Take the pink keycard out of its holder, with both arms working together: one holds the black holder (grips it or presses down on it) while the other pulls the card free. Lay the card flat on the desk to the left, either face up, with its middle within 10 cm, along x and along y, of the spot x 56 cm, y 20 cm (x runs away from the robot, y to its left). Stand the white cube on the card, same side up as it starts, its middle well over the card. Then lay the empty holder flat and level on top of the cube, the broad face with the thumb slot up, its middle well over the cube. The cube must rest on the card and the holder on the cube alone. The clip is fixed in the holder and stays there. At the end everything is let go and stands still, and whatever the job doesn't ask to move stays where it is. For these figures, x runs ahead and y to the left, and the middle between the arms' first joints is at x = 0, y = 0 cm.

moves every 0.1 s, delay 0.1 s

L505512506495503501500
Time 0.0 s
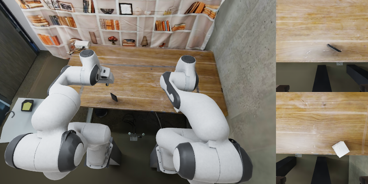C561 R564712368501600499600499496078e558626253 L440710376501600500600499494079e432626260

L511524513490507503500
L517536523485510505500
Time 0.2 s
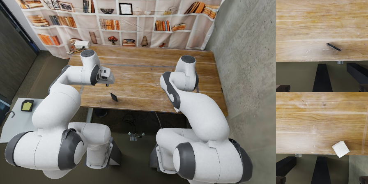C561 R564712368501600499600499496078e558626253 L441713376500600496600499491078e432625265

L519538527484511505500
L520542528481513505500
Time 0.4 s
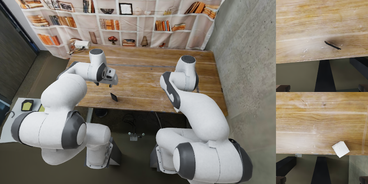C561 R564712368501600499600499496078e558626253 L445721381495599485599502483078e434621280

L521545529480514506500
L522545531480513506500
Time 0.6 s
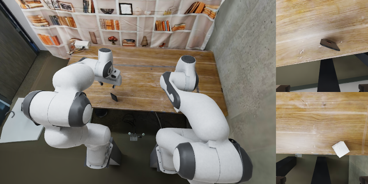C561 R564712368501600499600499496078e558626253 L449730385489595472596503473078e436620298

L520542529482512506500
L513540521483511505500
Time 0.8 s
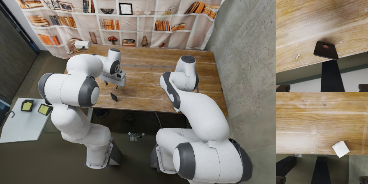C561 R564712368501600499600499496078e558626253 L454740391481590461593503463078e440623317

L510542514484511505500
L504537505488509504500
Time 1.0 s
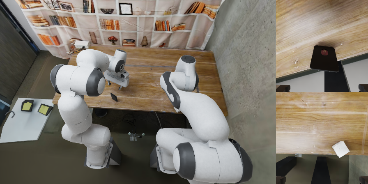C561 R564712368501600499600499496078e558626253 L457749395474584452589502455078e443629331

L500530500491506503500
L497517496495503501500
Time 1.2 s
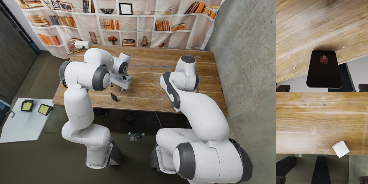C561 R564712368501600499600499496078e558626253 L458757395469579447587501450078e445634339

L496512497497502501500
L498506499
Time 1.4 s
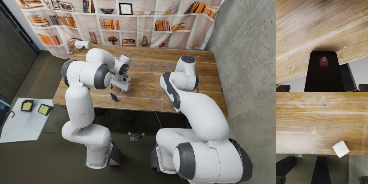C561 R564712368501600499600499496078e558626253 L457760394467577445586500448078e446636342

L499502500
hold
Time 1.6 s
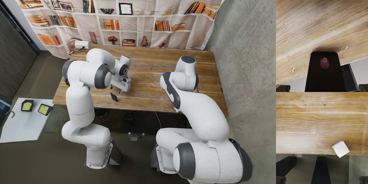C561 R564712368501600499600499496078e558626253 L457761394466576445585500448078e446637343

hold
L497507493500502500500
L495515486500504500500
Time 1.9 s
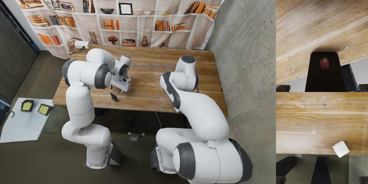C561 R564712368501600499600499496078e558626253 L457762394466576445585500447078e446637343

L492523480500504500500
L491524481
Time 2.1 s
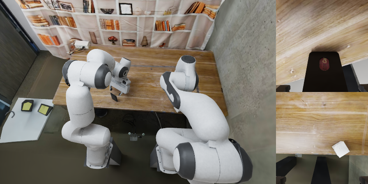C561 R564712368501600499600499496078e558626253 L455765390464576445583500445078e446637343

L491520487
L493515491
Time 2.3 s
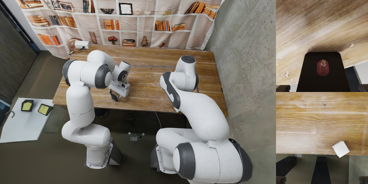C561 R564712368501600499600499496078e558626253 L453770386464576446583500444078e446637343

L496508496
L498505497
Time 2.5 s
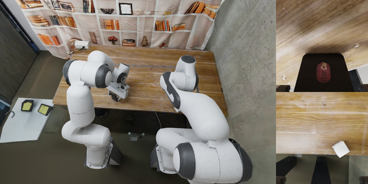C561 R564712368501600499600499496078e558626253 L452772385464576446583500444078e446638344

L499503499500500500460
L499502499500500500460
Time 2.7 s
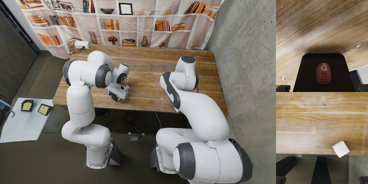C561 R564712368501600499600499496078e558626253 L452773384464576446583500444071e446638344

L499501500500500500460
L499501500500500500460
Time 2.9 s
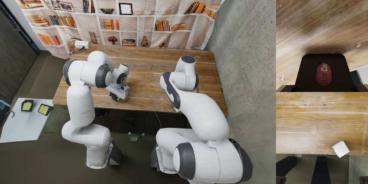C561 R564712368501600499600499496078e558626253 L452773384464576446583500444064e446638344

L499501500500500500460
hold
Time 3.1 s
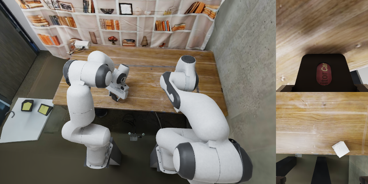C561 R564712368501600499600499496078e558626253 L452773384464576446583500444065e446638344

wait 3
L500492502501501498490
L500484503502502497490
R488505507502494501500 L500478508504504493490
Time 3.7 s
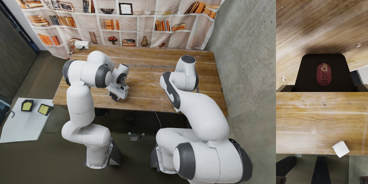C561 R564712368501600499600499496078e558626254 L452772385464577447582499443064e445637343

R476509514505489502500 L501479510505506490490
R460516524508484503500 L500488517508508484490
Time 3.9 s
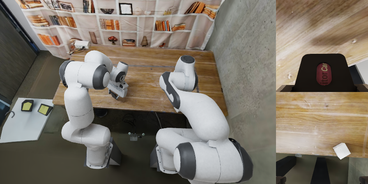C561 R562712370500600501600500502078e559626255 L452767387467580451580496440064e444634339

R455519527509480504500 L500494520510510481490
R453519529509480505500 L500496521511510479490
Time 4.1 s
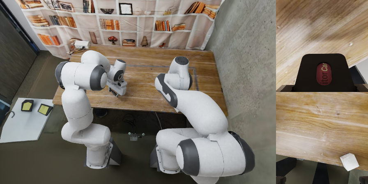C561 R553715375498600507599501516078e561624259 L452765392474587458574490434064e442632336

R455519528509480504500 L500496520510510480490
R453518530509479504500 L501495522510511479490
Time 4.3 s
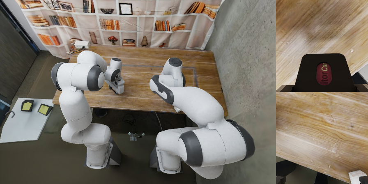C561 R544719381494599513595502531078e562622267 L451765396485593466567485427064e439630335

R450519531509478505500 L501495522510511479490
R449520532510478505500 L502495522511511479490
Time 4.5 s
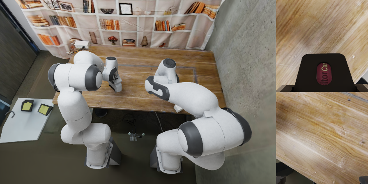C561 R533723387489598518589501546078e562620276 L451764401496596474558481421064e437630334

R450519532510478505500 L502495522511511479490
R449519531510478505500 L502496521510510480490
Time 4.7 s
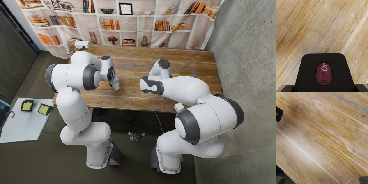C561 R523727394482596523580500561078e559619287 L451763406509598481548479415064e434630334

R449519532510478505500 L502497521509510481490
R450520533510478505500 L503496523510510480490
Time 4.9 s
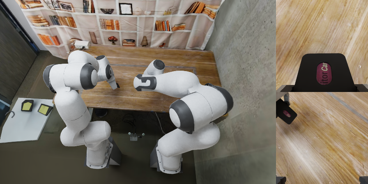C561 R513731400476593527568497573078e555620298 L451763411522597486538479410064e432630335

R451519532509478505500 L503494524511511479490
R470511521506487504500 L502496514506506487490
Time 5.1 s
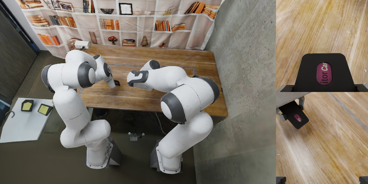C561 R503735406469591528556493583078e548623307 L452762415534594491528481406064e428632337

R469512520506487504500 L502497514506506487490
R461514521509480503500 L505495519509510483490
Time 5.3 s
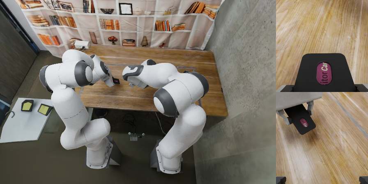C561 R496738411464589529547491588078e543625314 L451762418542590493522482404064e425633338

R447520525509478505500 L502493526511511477490
R451524522509480504500 L497495525510512478490
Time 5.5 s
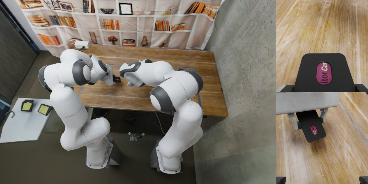C561 R487741415457586528533485593078e539629319 L452761423554584496513487402064e421636341

R459519512508482504500 L503494522510510481490e427535505
R460516507508484505500 L503494520509508483490e420544499
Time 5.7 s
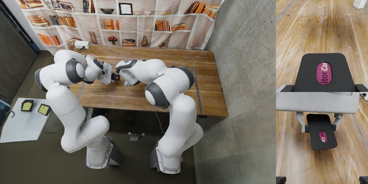C561 R477746419451583527519480596078e535634326 L452760427565575496503492400064e410641343

R472514503505488503500 L500497513506506488490
R484510503503493502500 L504499508503505493490
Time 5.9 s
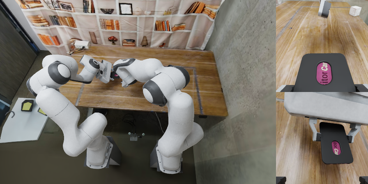C561 R470749420446580525509476597078e533637330 L451759431574567497497498400064e396649343

R495502502502497501500 L508496505501503498490
R497500501 L504495503e496503499
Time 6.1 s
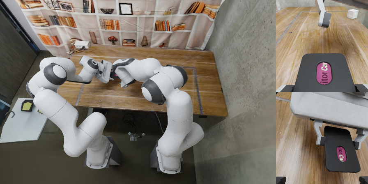C561 R467750420444579524505474596078e532639332 L452759432576565496494500400064e391653344

Le495503498
hold
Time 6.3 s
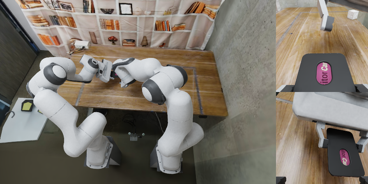C561 R467750420444579525505474596078e532639333 L452759433576565496494500400064e391653344

L502499499
L503498499
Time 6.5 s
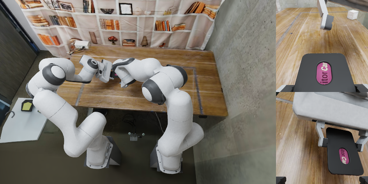C561 R467750420444579525505473596078e532639333 L452759433576564496494500400064e390654343

L502499499
L502499500
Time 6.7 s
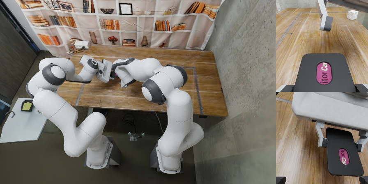C561 R467750420444579525505473596078e532639333 L452759433576564495494500400064e390654343

L502499500
L502499500
L502499500
L502499500
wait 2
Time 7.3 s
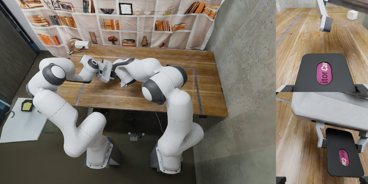C561 R467750420444579525505473596078e532639333 L452759433576564495494500400064e390654343

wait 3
R487503501
R474507502
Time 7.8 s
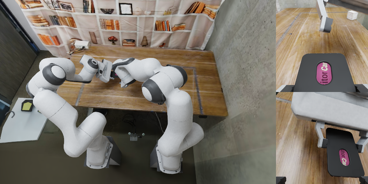C561 R466751421444579525505473596078e532640333 L452759433576564495494500400064e390654343

R466510502499501499500 Le488508496
R467510502 Le484511495
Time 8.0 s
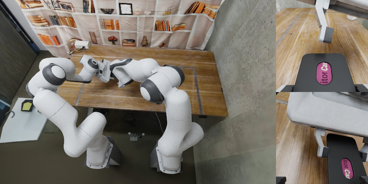C561 R460752421444579525505474596078e529642335 L452759432576565495494500400064e389654343

R479509502
R488512503 L499501499
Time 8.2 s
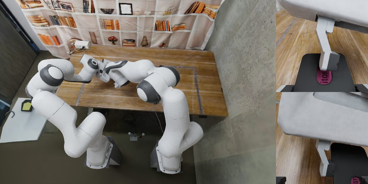C561 R454754421444579524505474596078e526645336 L452759433576565495494499400064e387656343

R498512501 Le488509495
R499508501 Le484513494
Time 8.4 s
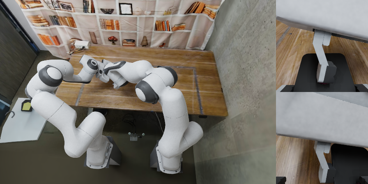C561 R452757422445580524505474596078e525647338 L452759433576565495494499400064e385657342

R500504499
R500504499
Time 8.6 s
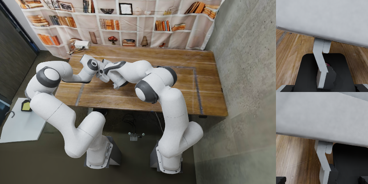C561 R452758422444579525506474596078e524648338 L452759433576565495494500400064e383660342

R504502500
R507502500 L501498500e487512494
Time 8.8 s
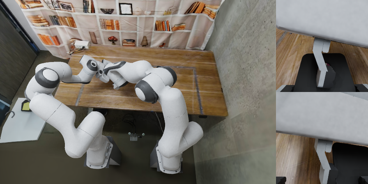C561 R452758422444579525506474596078e525648339 L452759433576565495494500400064e382661341

R509502499 Le483516493
R510503498 L498499499
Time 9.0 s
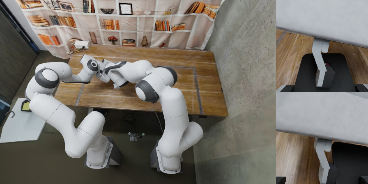C561 R453758422444579525506474596078e525648339 L453759433576565495494499400064e381662341

R511503498 L497499499
R512502498 L500498500
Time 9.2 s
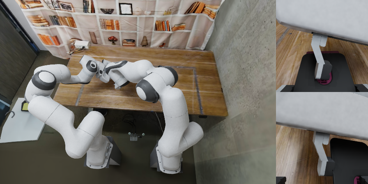C561 R455758422444579525506474596078e526648339 L452759432576564495494499400064e378665340

R511497498 Le491510496
R509493498 L497499501e488513494
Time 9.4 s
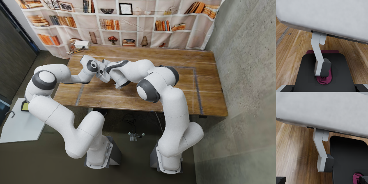C561 R457758422444579525506474596078e527647339 L453759432576565495494499400064e378665340

R509489502495499500500 L498500501
R511487507491499500500
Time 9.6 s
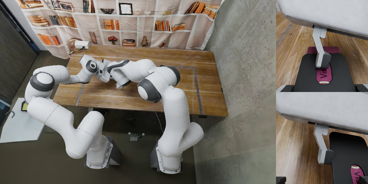C561 R458756422444579524506475597078e528645338 L452758432576564495494500400064e376667339

R518491517484499500500 L502501500
R521494522480500500500
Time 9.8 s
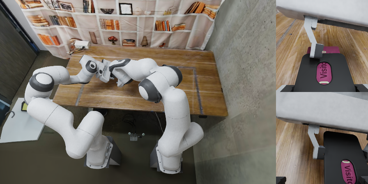C561 R461754424443580518506482598078e529644337 L452758432576564495494500400064e375667339

R517501522485499499500 Le494508497
R512505519492499499500 Le493510497
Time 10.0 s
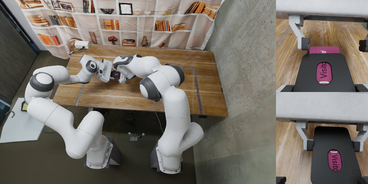C561 R466753429443582507506496600078e531645339 L452758432576565495494500400064e375668339

R502512507497500499500
R499515501 L499502500
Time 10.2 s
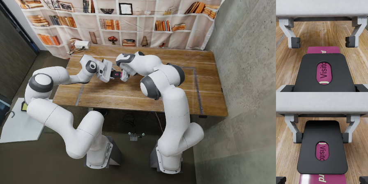C561 R467755432443582503505500600078e532647342 L452758432576564495494500400064e374669338

R500509499
R500502499
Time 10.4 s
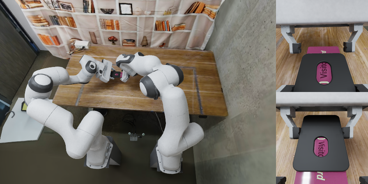C561 R467758432443582503505500600078e531649343 L452758432576564495494500400064e373670338

R500497500
hold
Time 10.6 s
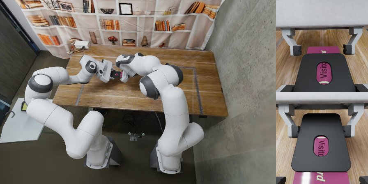C561 R467758432443582503505500600078e531649343 L452758432576564495494500400064e373670338

hold
hold
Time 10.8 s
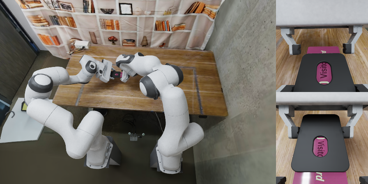C561 R467758432443582503505500600078e531649343 L452758432576564495494500400064e374670338

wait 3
R501500499500500500494 L500500500500500500504
R501500500500500500494
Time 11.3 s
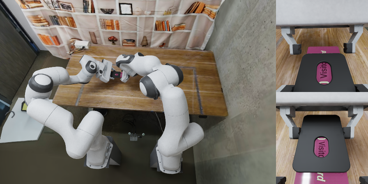C561 R467758432443582503505500600076e531649343 L452759432576564495494500400064e374670338

R500500500500500500487
R500499500500500500487
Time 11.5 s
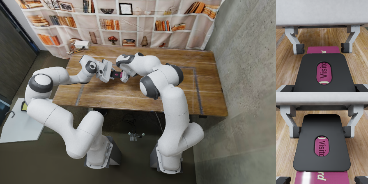C561 R467758432443582503505500600067e531649343 L452759432576564495494500400064e374670338

R500499500500500500487
R500499500500500500487
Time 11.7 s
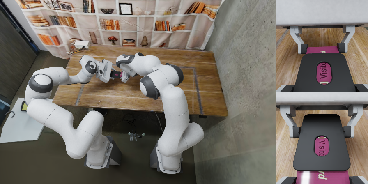C561 R467758432443582503505500600054e531649343 L452759433576564495494500400065e374670338

R500500500500500500494
R500500500500500500487
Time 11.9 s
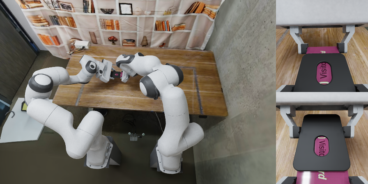C561 R467758432443582503505500600053e531649343 L452759433576564495494500400065e374670338

R500500500500500500494
R500499500500500500494
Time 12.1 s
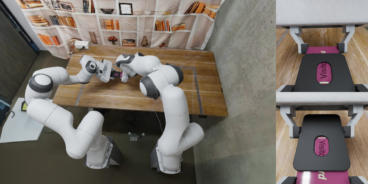C561 R467758432443582503505500600053e531649343 L452759433576564495494500400065e374670338

R501500500500500500494 L498500500
R503499500500500500504 L495500500
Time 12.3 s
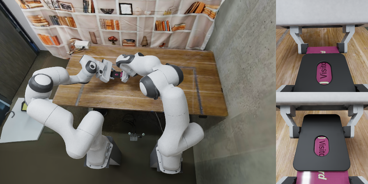C561 R467758432443582503505500600053e531649343 L452759433576564495494500400065e374670338

R506499500 L489500500
R509500499 L485501500
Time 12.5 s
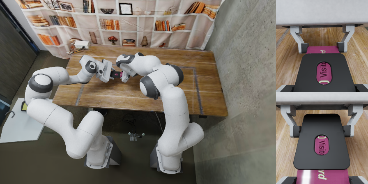C561 R468758432443582503506501600053e531649343 L451759433576564495494500400065e373670338

R511500499 L482501499
R511500499 L482501500e491507491
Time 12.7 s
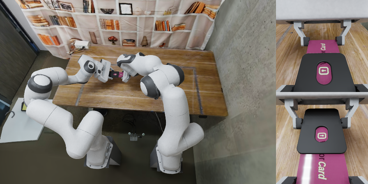C561 R470758432443582503506501600053e532648343 L448759433576565495494499400065e373670337

R510500499 L483500500e491508491
R511500500 L482500500
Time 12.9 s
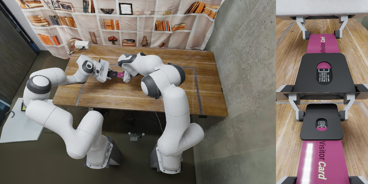C561 R472758432443582503505501600053e533648343 L445759433576565495494500400065e371671336

R509501499 L486499500
R505500499 L492498500
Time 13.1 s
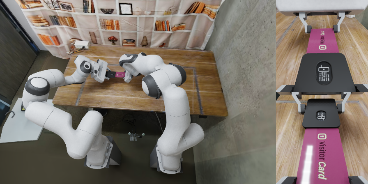C561 R474758432443582503506501600053e534647343 L441759433576564495494499400065e370672334

L497499500
Le497503498
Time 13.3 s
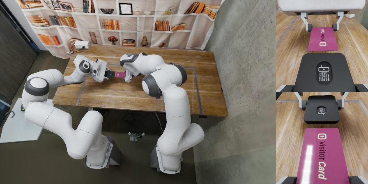C561 R475758432443582502505501600053e534647343 L440759433576564495494500400065e369672334

hold
hold
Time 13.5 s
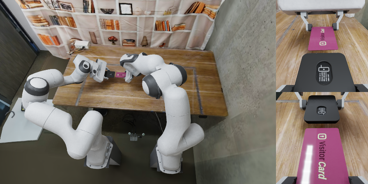C561 R475758432443582503505501600053e534647343 L440759433576565495494500400065e369672334

hold
hold
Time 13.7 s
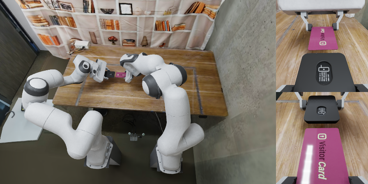C561 R475758432443582503505501600053e534647343 L440759433576564495494500400065e369673334

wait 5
R503514500500500498500
R505527500500500496500
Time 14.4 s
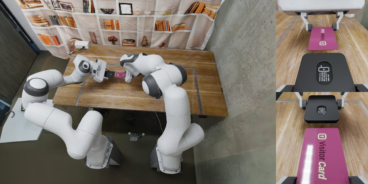C561 R475758432443582503505500600053e534647343 L440759433576564495494500400065e369673333

R507543500500500494500
R507546501500499494500
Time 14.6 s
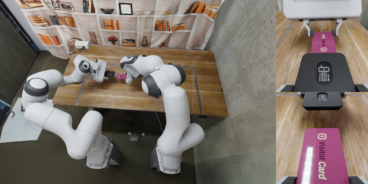C561 R477765431446584502506501600053e533650345 L440759433576564495494500400065e369673333

R505538502501499496500
R503530502501500497500
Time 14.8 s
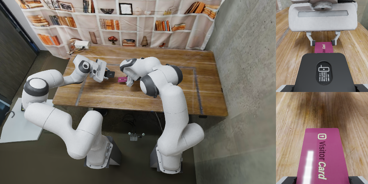C561 R478775431450586502505500600053e531654348 L440759433576564495494500400065e369673333

R500519502
R499515501
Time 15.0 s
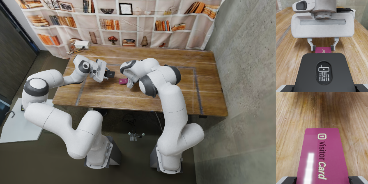C561 R479780431451587503505500600053e531658350 L440759433576564495494500400065e369673333

R499509502
R499505502
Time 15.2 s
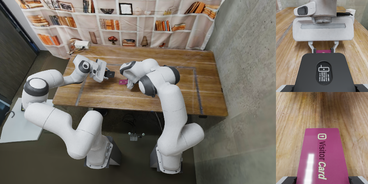C561 R479782431451587503505500600053e530659351 L440759433576564495494500400065e369673333

R499502502500500501526
R499501502500500501526
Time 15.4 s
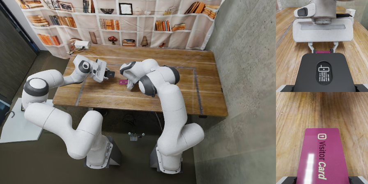C561 R478783431451587503505500600056e530660351 L440759433576564495494500400065e369673333

R500502502500500500519
hold
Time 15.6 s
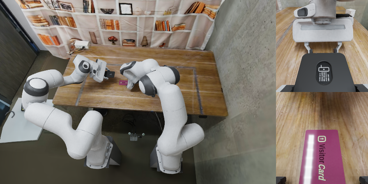C561 R479783431451587503505500600079e530660351 L440759433576564495494500400065e369673333

hold
hold
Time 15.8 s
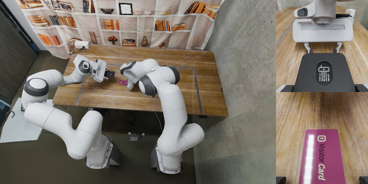C561 R479783431451587503505500600078e530660351 L440759433576564495494500400065e369673333

hold
hold
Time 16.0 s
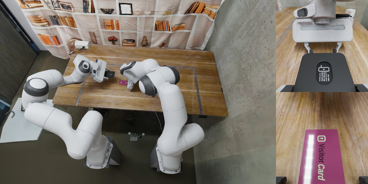C561 R478783431451587503505500600078e530660351 L440759433576564495494500400065e369673333

hold
hold
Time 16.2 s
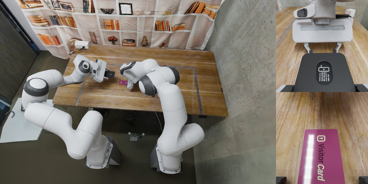C561 R478783431451587503505500600078e530660351 L440759433576564495494500400065e369673333

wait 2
R510497495500498500500
R520494490500497499500
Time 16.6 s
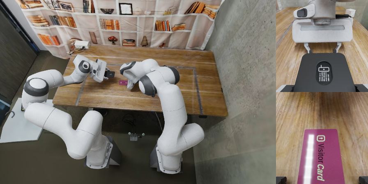C561 R479784431451587503505499600078e530660351 L440759433576564495494500400065e369673333

R532490483500496499500
R535488481500495499500
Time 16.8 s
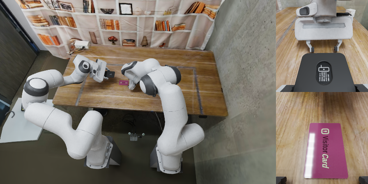C561 R484783429452588502502499600078e532657350 L440759433576564495494500400065e369673333

R538489478500494499500
R540489477500494499500
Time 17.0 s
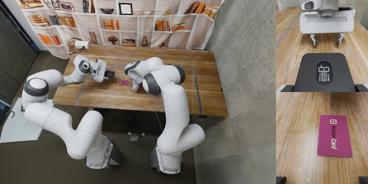C561 R491780425453588500499499600078e536653348 L440759433576564495494500400065e369673333

R542488477500494499500
R541487477500494499500
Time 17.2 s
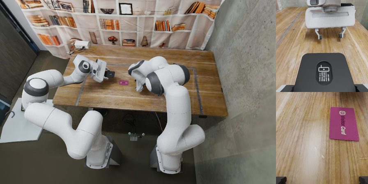C561 R499778420454589498495499600078e539648346 L440759433576564495494500400065e369673333

R545488475500494499500
R549488473500493499500
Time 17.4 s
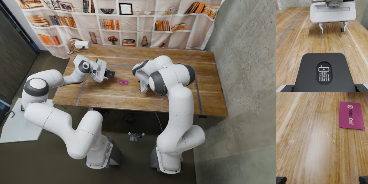C561 R508776416455589497490499600078e543644343 L440759433576564495494500400065e369673333

R551488472500493499500
R549488473501493498500
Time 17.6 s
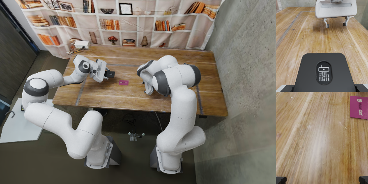C561 R518774410456590495486499599078e547640339 L440759433576564495494500400065e369673333

R550488472501492498500
R552488470500492498500
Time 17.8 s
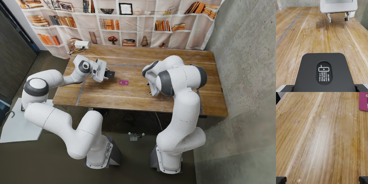C561 R528772405458591493480498598078e551636335 L440759433576564495494500400065e369673333

R552487472500493499500
R550488473501493499500
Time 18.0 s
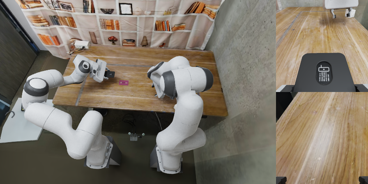C561 R539769399460591491475499597078e555632331 L440759433576564495494500400065e369673333

R549489472501492498500
R552489471500492498500
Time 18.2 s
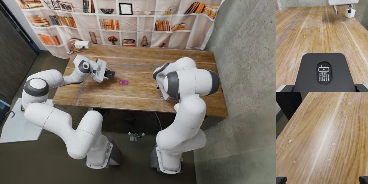C561 R549767393462592490470498595078e558629326 L440759433576564495494500400065e369673333

R552489472500493498500
R550490473500493499500
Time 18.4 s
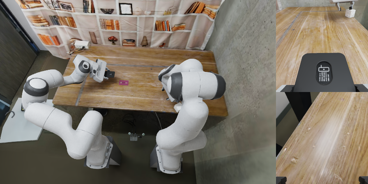C561 R560765387464593488465499594078e561627322 L440759433576564495494500400065e369673333

R549493472500492498500
R551496471500492498500
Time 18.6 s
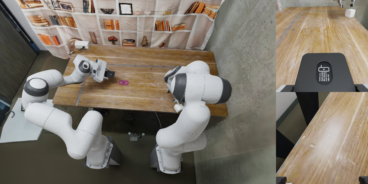C561 R571763381466593486460499592078e564625318 L440759433576564495494500400065e369673333

R545499475501494499500
R537501479501495500500
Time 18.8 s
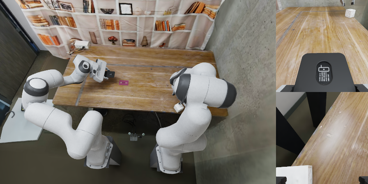C561 R581763376469594485456500590078e566625315 L440759433576564495494500400065e369673333

R523501486500496500500
R515500490500497499500
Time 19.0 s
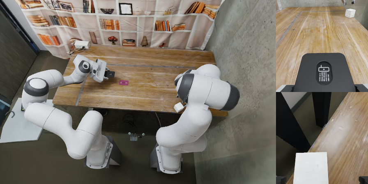C561 R588763372469594484453499588078e568624314 L440759433576564495494500400065e369673333

R506500495
R501500498
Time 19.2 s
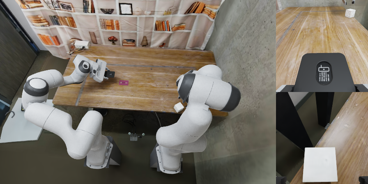C561 R591763370470594484451500587078e569624314 L440759433576564495494500400065e369673333

R499500498
hold
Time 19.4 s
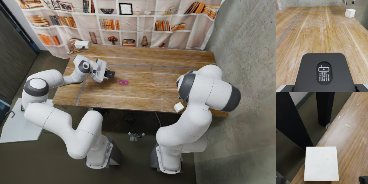C561 R591763370470594484451500587078e569624314 L440759433576564495494500400065e369673333

hold
hold
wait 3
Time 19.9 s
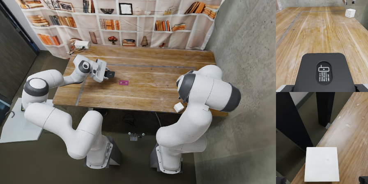C561 R591763370470594484451500587078e569624313 L440759433576564495494500400065e369673333

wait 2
R496509497
R492518494
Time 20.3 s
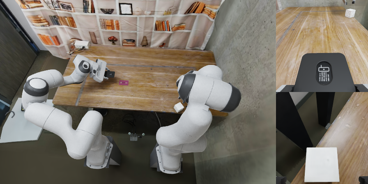C561 R590764370470594484451499587078e569624314 L440759433576564495494500400065e369673333

R490528493
R490531494500499500500
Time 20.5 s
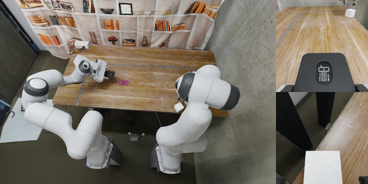C561 R588768368470594484451499587078e569625316 L440759433576564495494500400065e369673333

R492526497
R494520497
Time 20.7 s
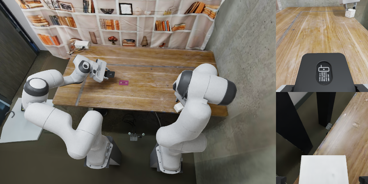C561 R586774367470594483450499587078e569628321 L440759433576564495494500400065e369673333

R497510499
R499505500
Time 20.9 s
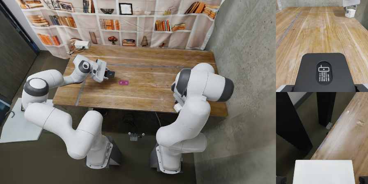C561 R585777366470594484450499587078e569629325 L440759433576564495494500400065e369673333

R500502501500500500494
R500502501500500500494
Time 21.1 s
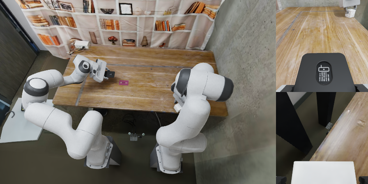C561 R585778366470594484450499587076e569630325 L440759433576564495494500400065e369673333

R500502501500500500487
R501501501500500500487
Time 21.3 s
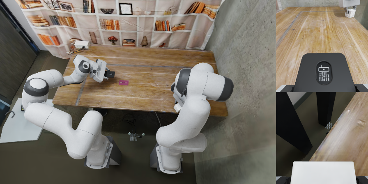C561 R585778366470594484450499587067e569630325 L440759433576564495494500400065e369673333

R501501501500500500494
R501501501500500500487
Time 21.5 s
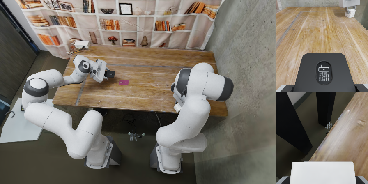C561 R585778366470594484450499587054e569630326 L440759433576564495494500400065e369673333

R500501501499500500487
R500501500499500500487
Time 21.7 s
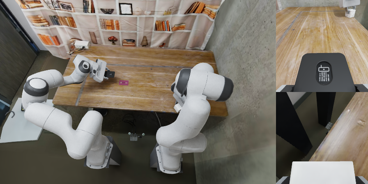C561 R585778366470594484450499587053e569630326 L440759433576564495494500400065e369673333

R500501500499500500494
R500501501500500500494
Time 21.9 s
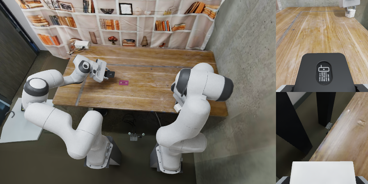C561 R585778366470594484450499587053e569630326 L440759433576564495494500400065e369673333

R500501501500500500494
R500501500500500500504
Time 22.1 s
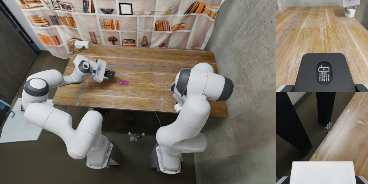C561 R585778366470594484451499587053e569630326 L440759433576564495494500400065e369673333

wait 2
R495489503
R489478506499501500500
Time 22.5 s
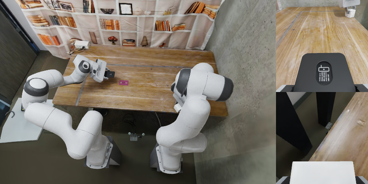C561 R585778366470594484451499587053e569629325 L440759433576564495494500400065e369673333

R472475514499504500500
R460482519499506500500
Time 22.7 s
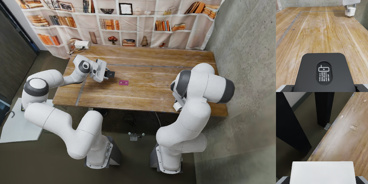C561 R582773369470594484452499588053e567627321 L440759433576564495494500400065e369673333

R449496525500506500500
R445500529500507500500
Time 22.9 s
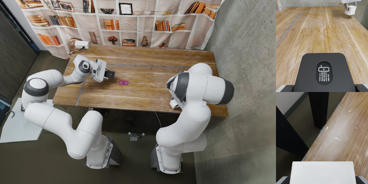C561 R573770373469594485456499590053e565626319 L440759433576564495494500400065e369673333

R443501531500508500500
R441501532499508500500
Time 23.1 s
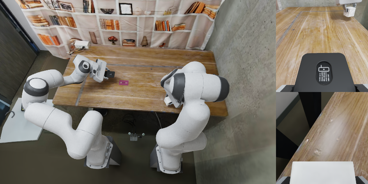C561 R561770379468594487461499592053e561627321 L440759433576564495494500400065e369673333

R442500531500508500500
R444501530500508500500
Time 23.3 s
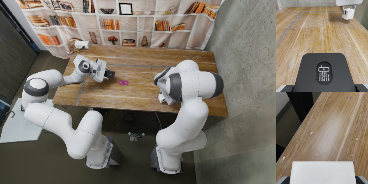C561 R549770386467594489466499594053e558628324 L440759433576564495494500400065e369673333

R446501529500508499500
R445501530500508500500
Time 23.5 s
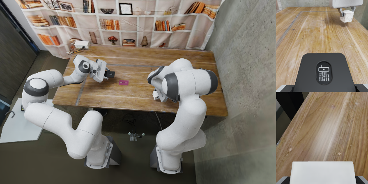C561 R538770392467594491472499596053e554630327 L440759433576564495494500400065e369673333

R444500530500507500500
R446501529500507500500
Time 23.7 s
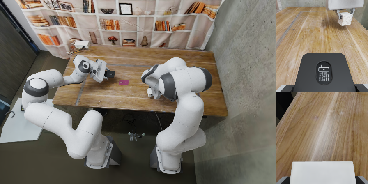C561 R526769399466594493477499597053e551632330 L440759433576564495494500400065e369673333

R446501530499508499500
R445501530499508499500
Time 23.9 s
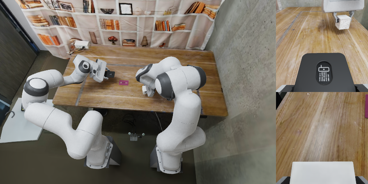C561 R515769405466594495482499598053e547635333 L440759433576564495494500400065e369673333

R445501530500507500500
R445501530500507500500
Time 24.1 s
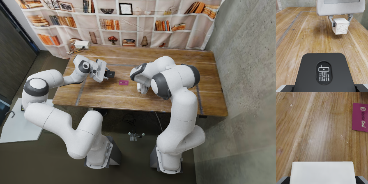C561 R504769411466594496488499599053e543638337 L440759433576564495494500400065e369673333

R446501530500507500500
R445501530500507499500
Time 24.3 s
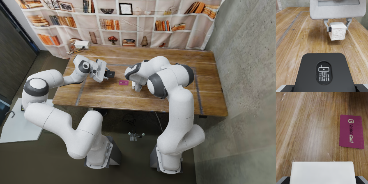C561 R492769417465594499493499600053e539642340 L440759433576564495494500400065e369673333

R448505528499507499500
R451509527499507499500
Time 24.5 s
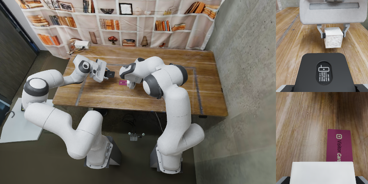C561 R481770423465594501499499600053e534647343 L440759433576564495494500400065e369673333

R466515521499504499500
R479518514500502499500
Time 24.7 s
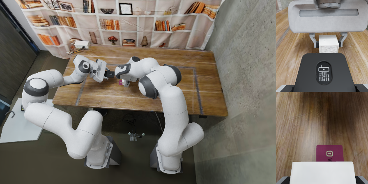C561 R472772429465594502503499600053e529653345 L440759433576564495494500400065e369673333

R493515505
R497511503
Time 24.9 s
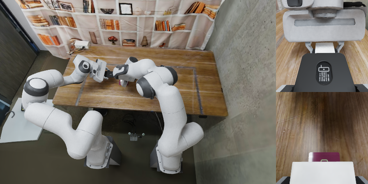C561 R469776431466594502504500600053e527657348 L440759433576564495494500400065e369673333

R499505500
R499503501
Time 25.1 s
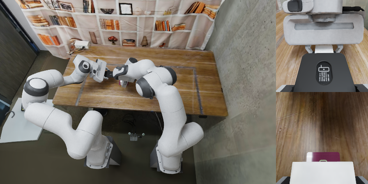C561 R469777431466594502505500600053e526659348 L440759433576564495494500400065e369673333

R499502501500500500525
R499502501500500500525
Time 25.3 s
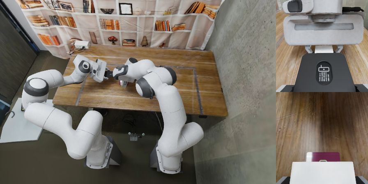C561 R469777431466594502505499600056e526659348 L440759433576564495494500400065e369673333

R499502501500500500518
hold
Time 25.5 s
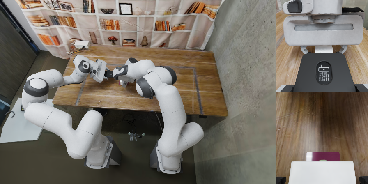C561 R469778431466594502505499600079e526659348 L440759433576564495494500400065e369673333

hold
hold
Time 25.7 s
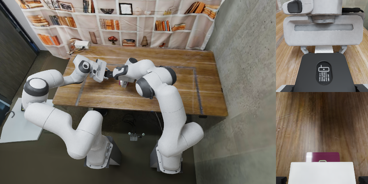C561 R469778431466594502505499600077e526659349 L440759433576564495494500400065e369673333

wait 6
R505490499
R510480499
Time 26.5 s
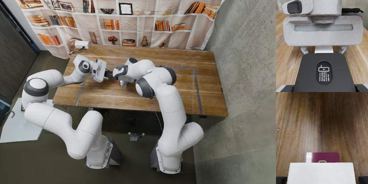C561 R469778431466594502505499600076e526659348 L440759433576564495494500400065e369673333

R522470498500500502500
R531469498499500504500
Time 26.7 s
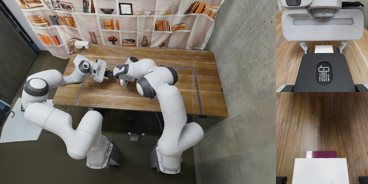C561 R471773431465594503505499600076e528656347 L440759433576564495494500400065e369673333

R542475497499500509500 L511503500
R547478497500500513500 L521506499e501507506
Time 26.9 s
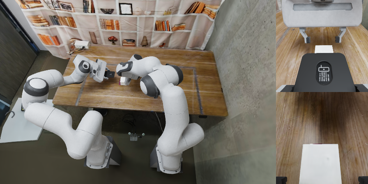C561 R478767431462592502505500600076e534650345 L440759433576564495494500400065e369673334

R549481496501500514500 L533511499e504508512
R546482496500499513500 L535512500
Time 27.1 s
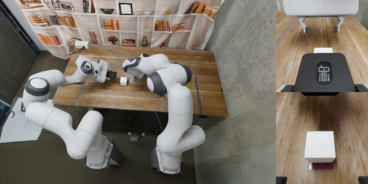C561 R488763431454588503506500600076e542646344 L446760432576564495494500400065e369674335

R530486496500499509500 L537513499
R519491498500500507500 L539512499
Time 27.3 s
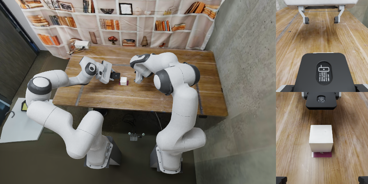C561 R497759430446584503505500600076e549643343 L453763432577564495494500400065e371676338

R506497497 L537512499501499501500
R501499497 L532512500
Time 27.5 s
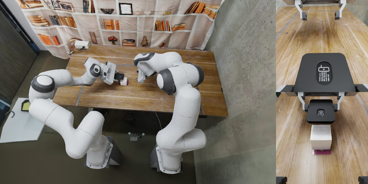C561 R500758430443582503505500600076e551642342 L461765431576564495494500400065e373677342

R500499498 L521508499
L513506500
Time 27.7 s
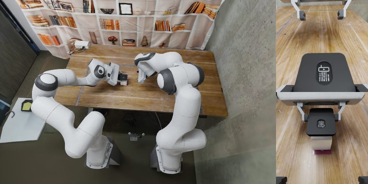C561 R500758430443582503505500600076e552642342 L468767431576565496494501400065e375678345

L504503500
hold
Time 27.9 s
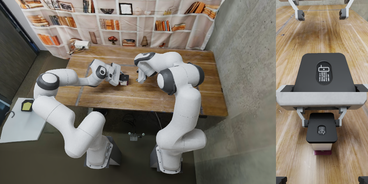C561 R500758430443582503505500600076e552641342 L470768431576565496494501400065e376678346

hold
hold
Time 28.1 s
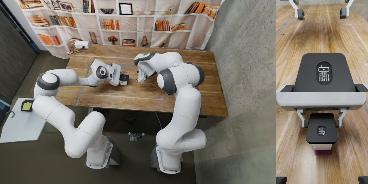C561 R500758429443582503505500600076e552641342 L470768430576565496494500400065e376678346

L499506500
L499511500
L500512501
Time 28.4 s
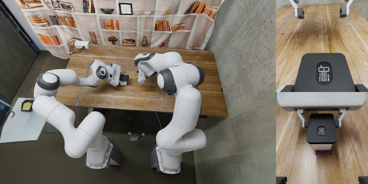C561 R500758429443582503505500600076e552641342 L470769430576565496495500400065e376679347

L501510502500500501500
L500506501
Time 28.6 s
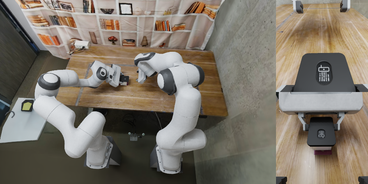C561 R500758429443582503505500600076e552641342 L470772430576565496495500400065e376680347

L500504501
L499502500500500500514
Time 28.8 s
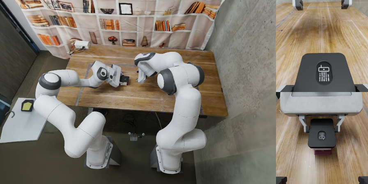C561 R500758429443582503505500600076e552641342 L470773430576565496495500400065e377680348

L499501501500500500514
L500500501500501500512
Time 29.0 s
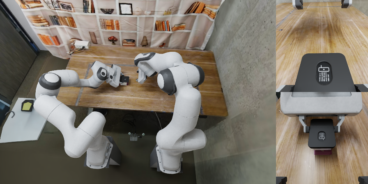C561 R500758429443582503505500600076e552641342 L470773430575565496495500400072e377681348

hold
L500500500
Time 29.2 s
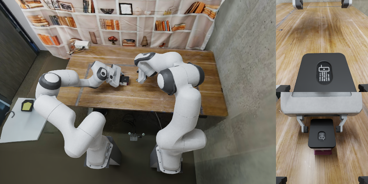C561 R500758429443582503505500600076e552641342 L470773430575566496494500400078e377681348

hold
hold
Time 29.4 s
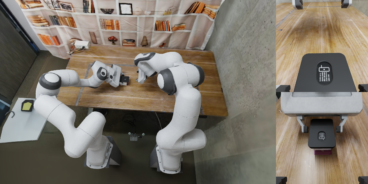C561 R500758429443582503505500600076e552641342 L470773430575566496494500400078e377680348

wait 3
L495492500
L490483501
L481471500
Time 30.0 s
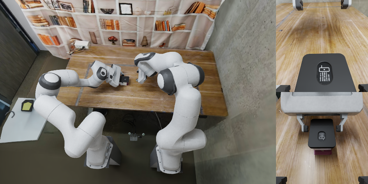C561 R500758429443582503505500600076e552641342 L469771431576565496494500400078e377680347

L476466498
L471463498
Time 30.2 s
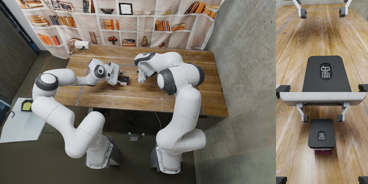C561 R500758429443582503505500600076e552641342 L465765431575566496494501400078e375676344

L469463499
L475471499
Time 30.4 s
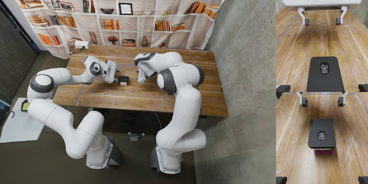C561 R500758429443582503505500600076e552641342 L458758432575566496494500400078e373672339

L483479499
L495492500
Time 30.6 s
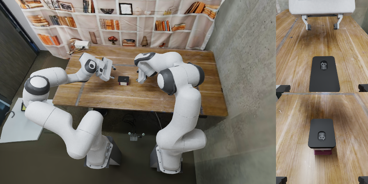C561 R500758429443582503505500600076e552641342 L453752432575566496494500400078e371669335

L500497500
hold
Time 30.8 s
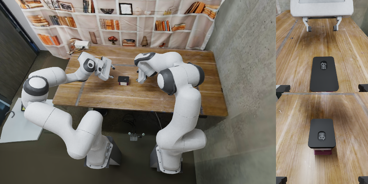C561 R500758429443582503505500600076e552641342 L452750432575565496494500400078e371669334

hold
hold
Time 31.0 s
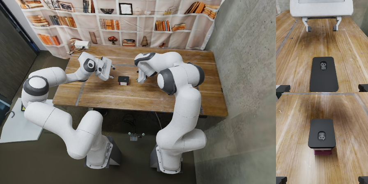C561 R500758429443582503505500600076e552641342 L452750431575565495494500400078e371669334

hold
hold
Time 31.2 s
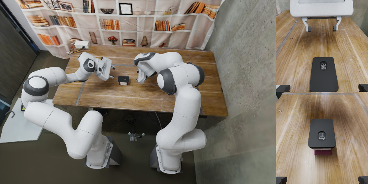C561 R500758429443582503505500600076e552641342 L452750431576565495494500400078e371669334

hold
hold
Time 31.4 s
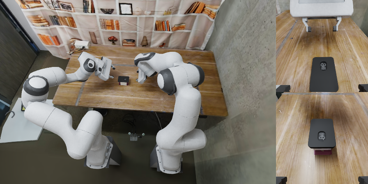C561 R500758429443582503505500600076e552641342 L452750431575565495494500400078e371669334

hold
hold
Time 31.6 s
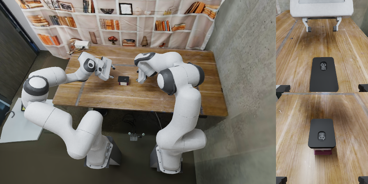C561 R500758429443582503505500600076e552641342 L452750431575565495494500400078e371669334

hold
hold
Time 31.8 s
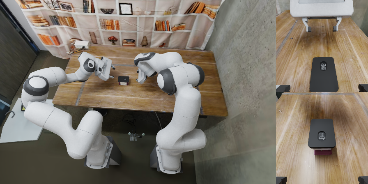C561 R500758429443582503505500600076e552641342 L452750431575565495494500400078e371669334

hold
hold
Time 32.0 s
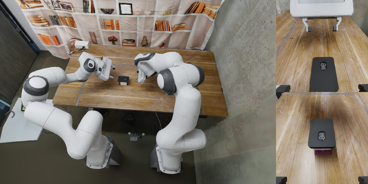C561 R500758429443582503505500600076e552641342 L452750431575565495494500400078e371669334

done
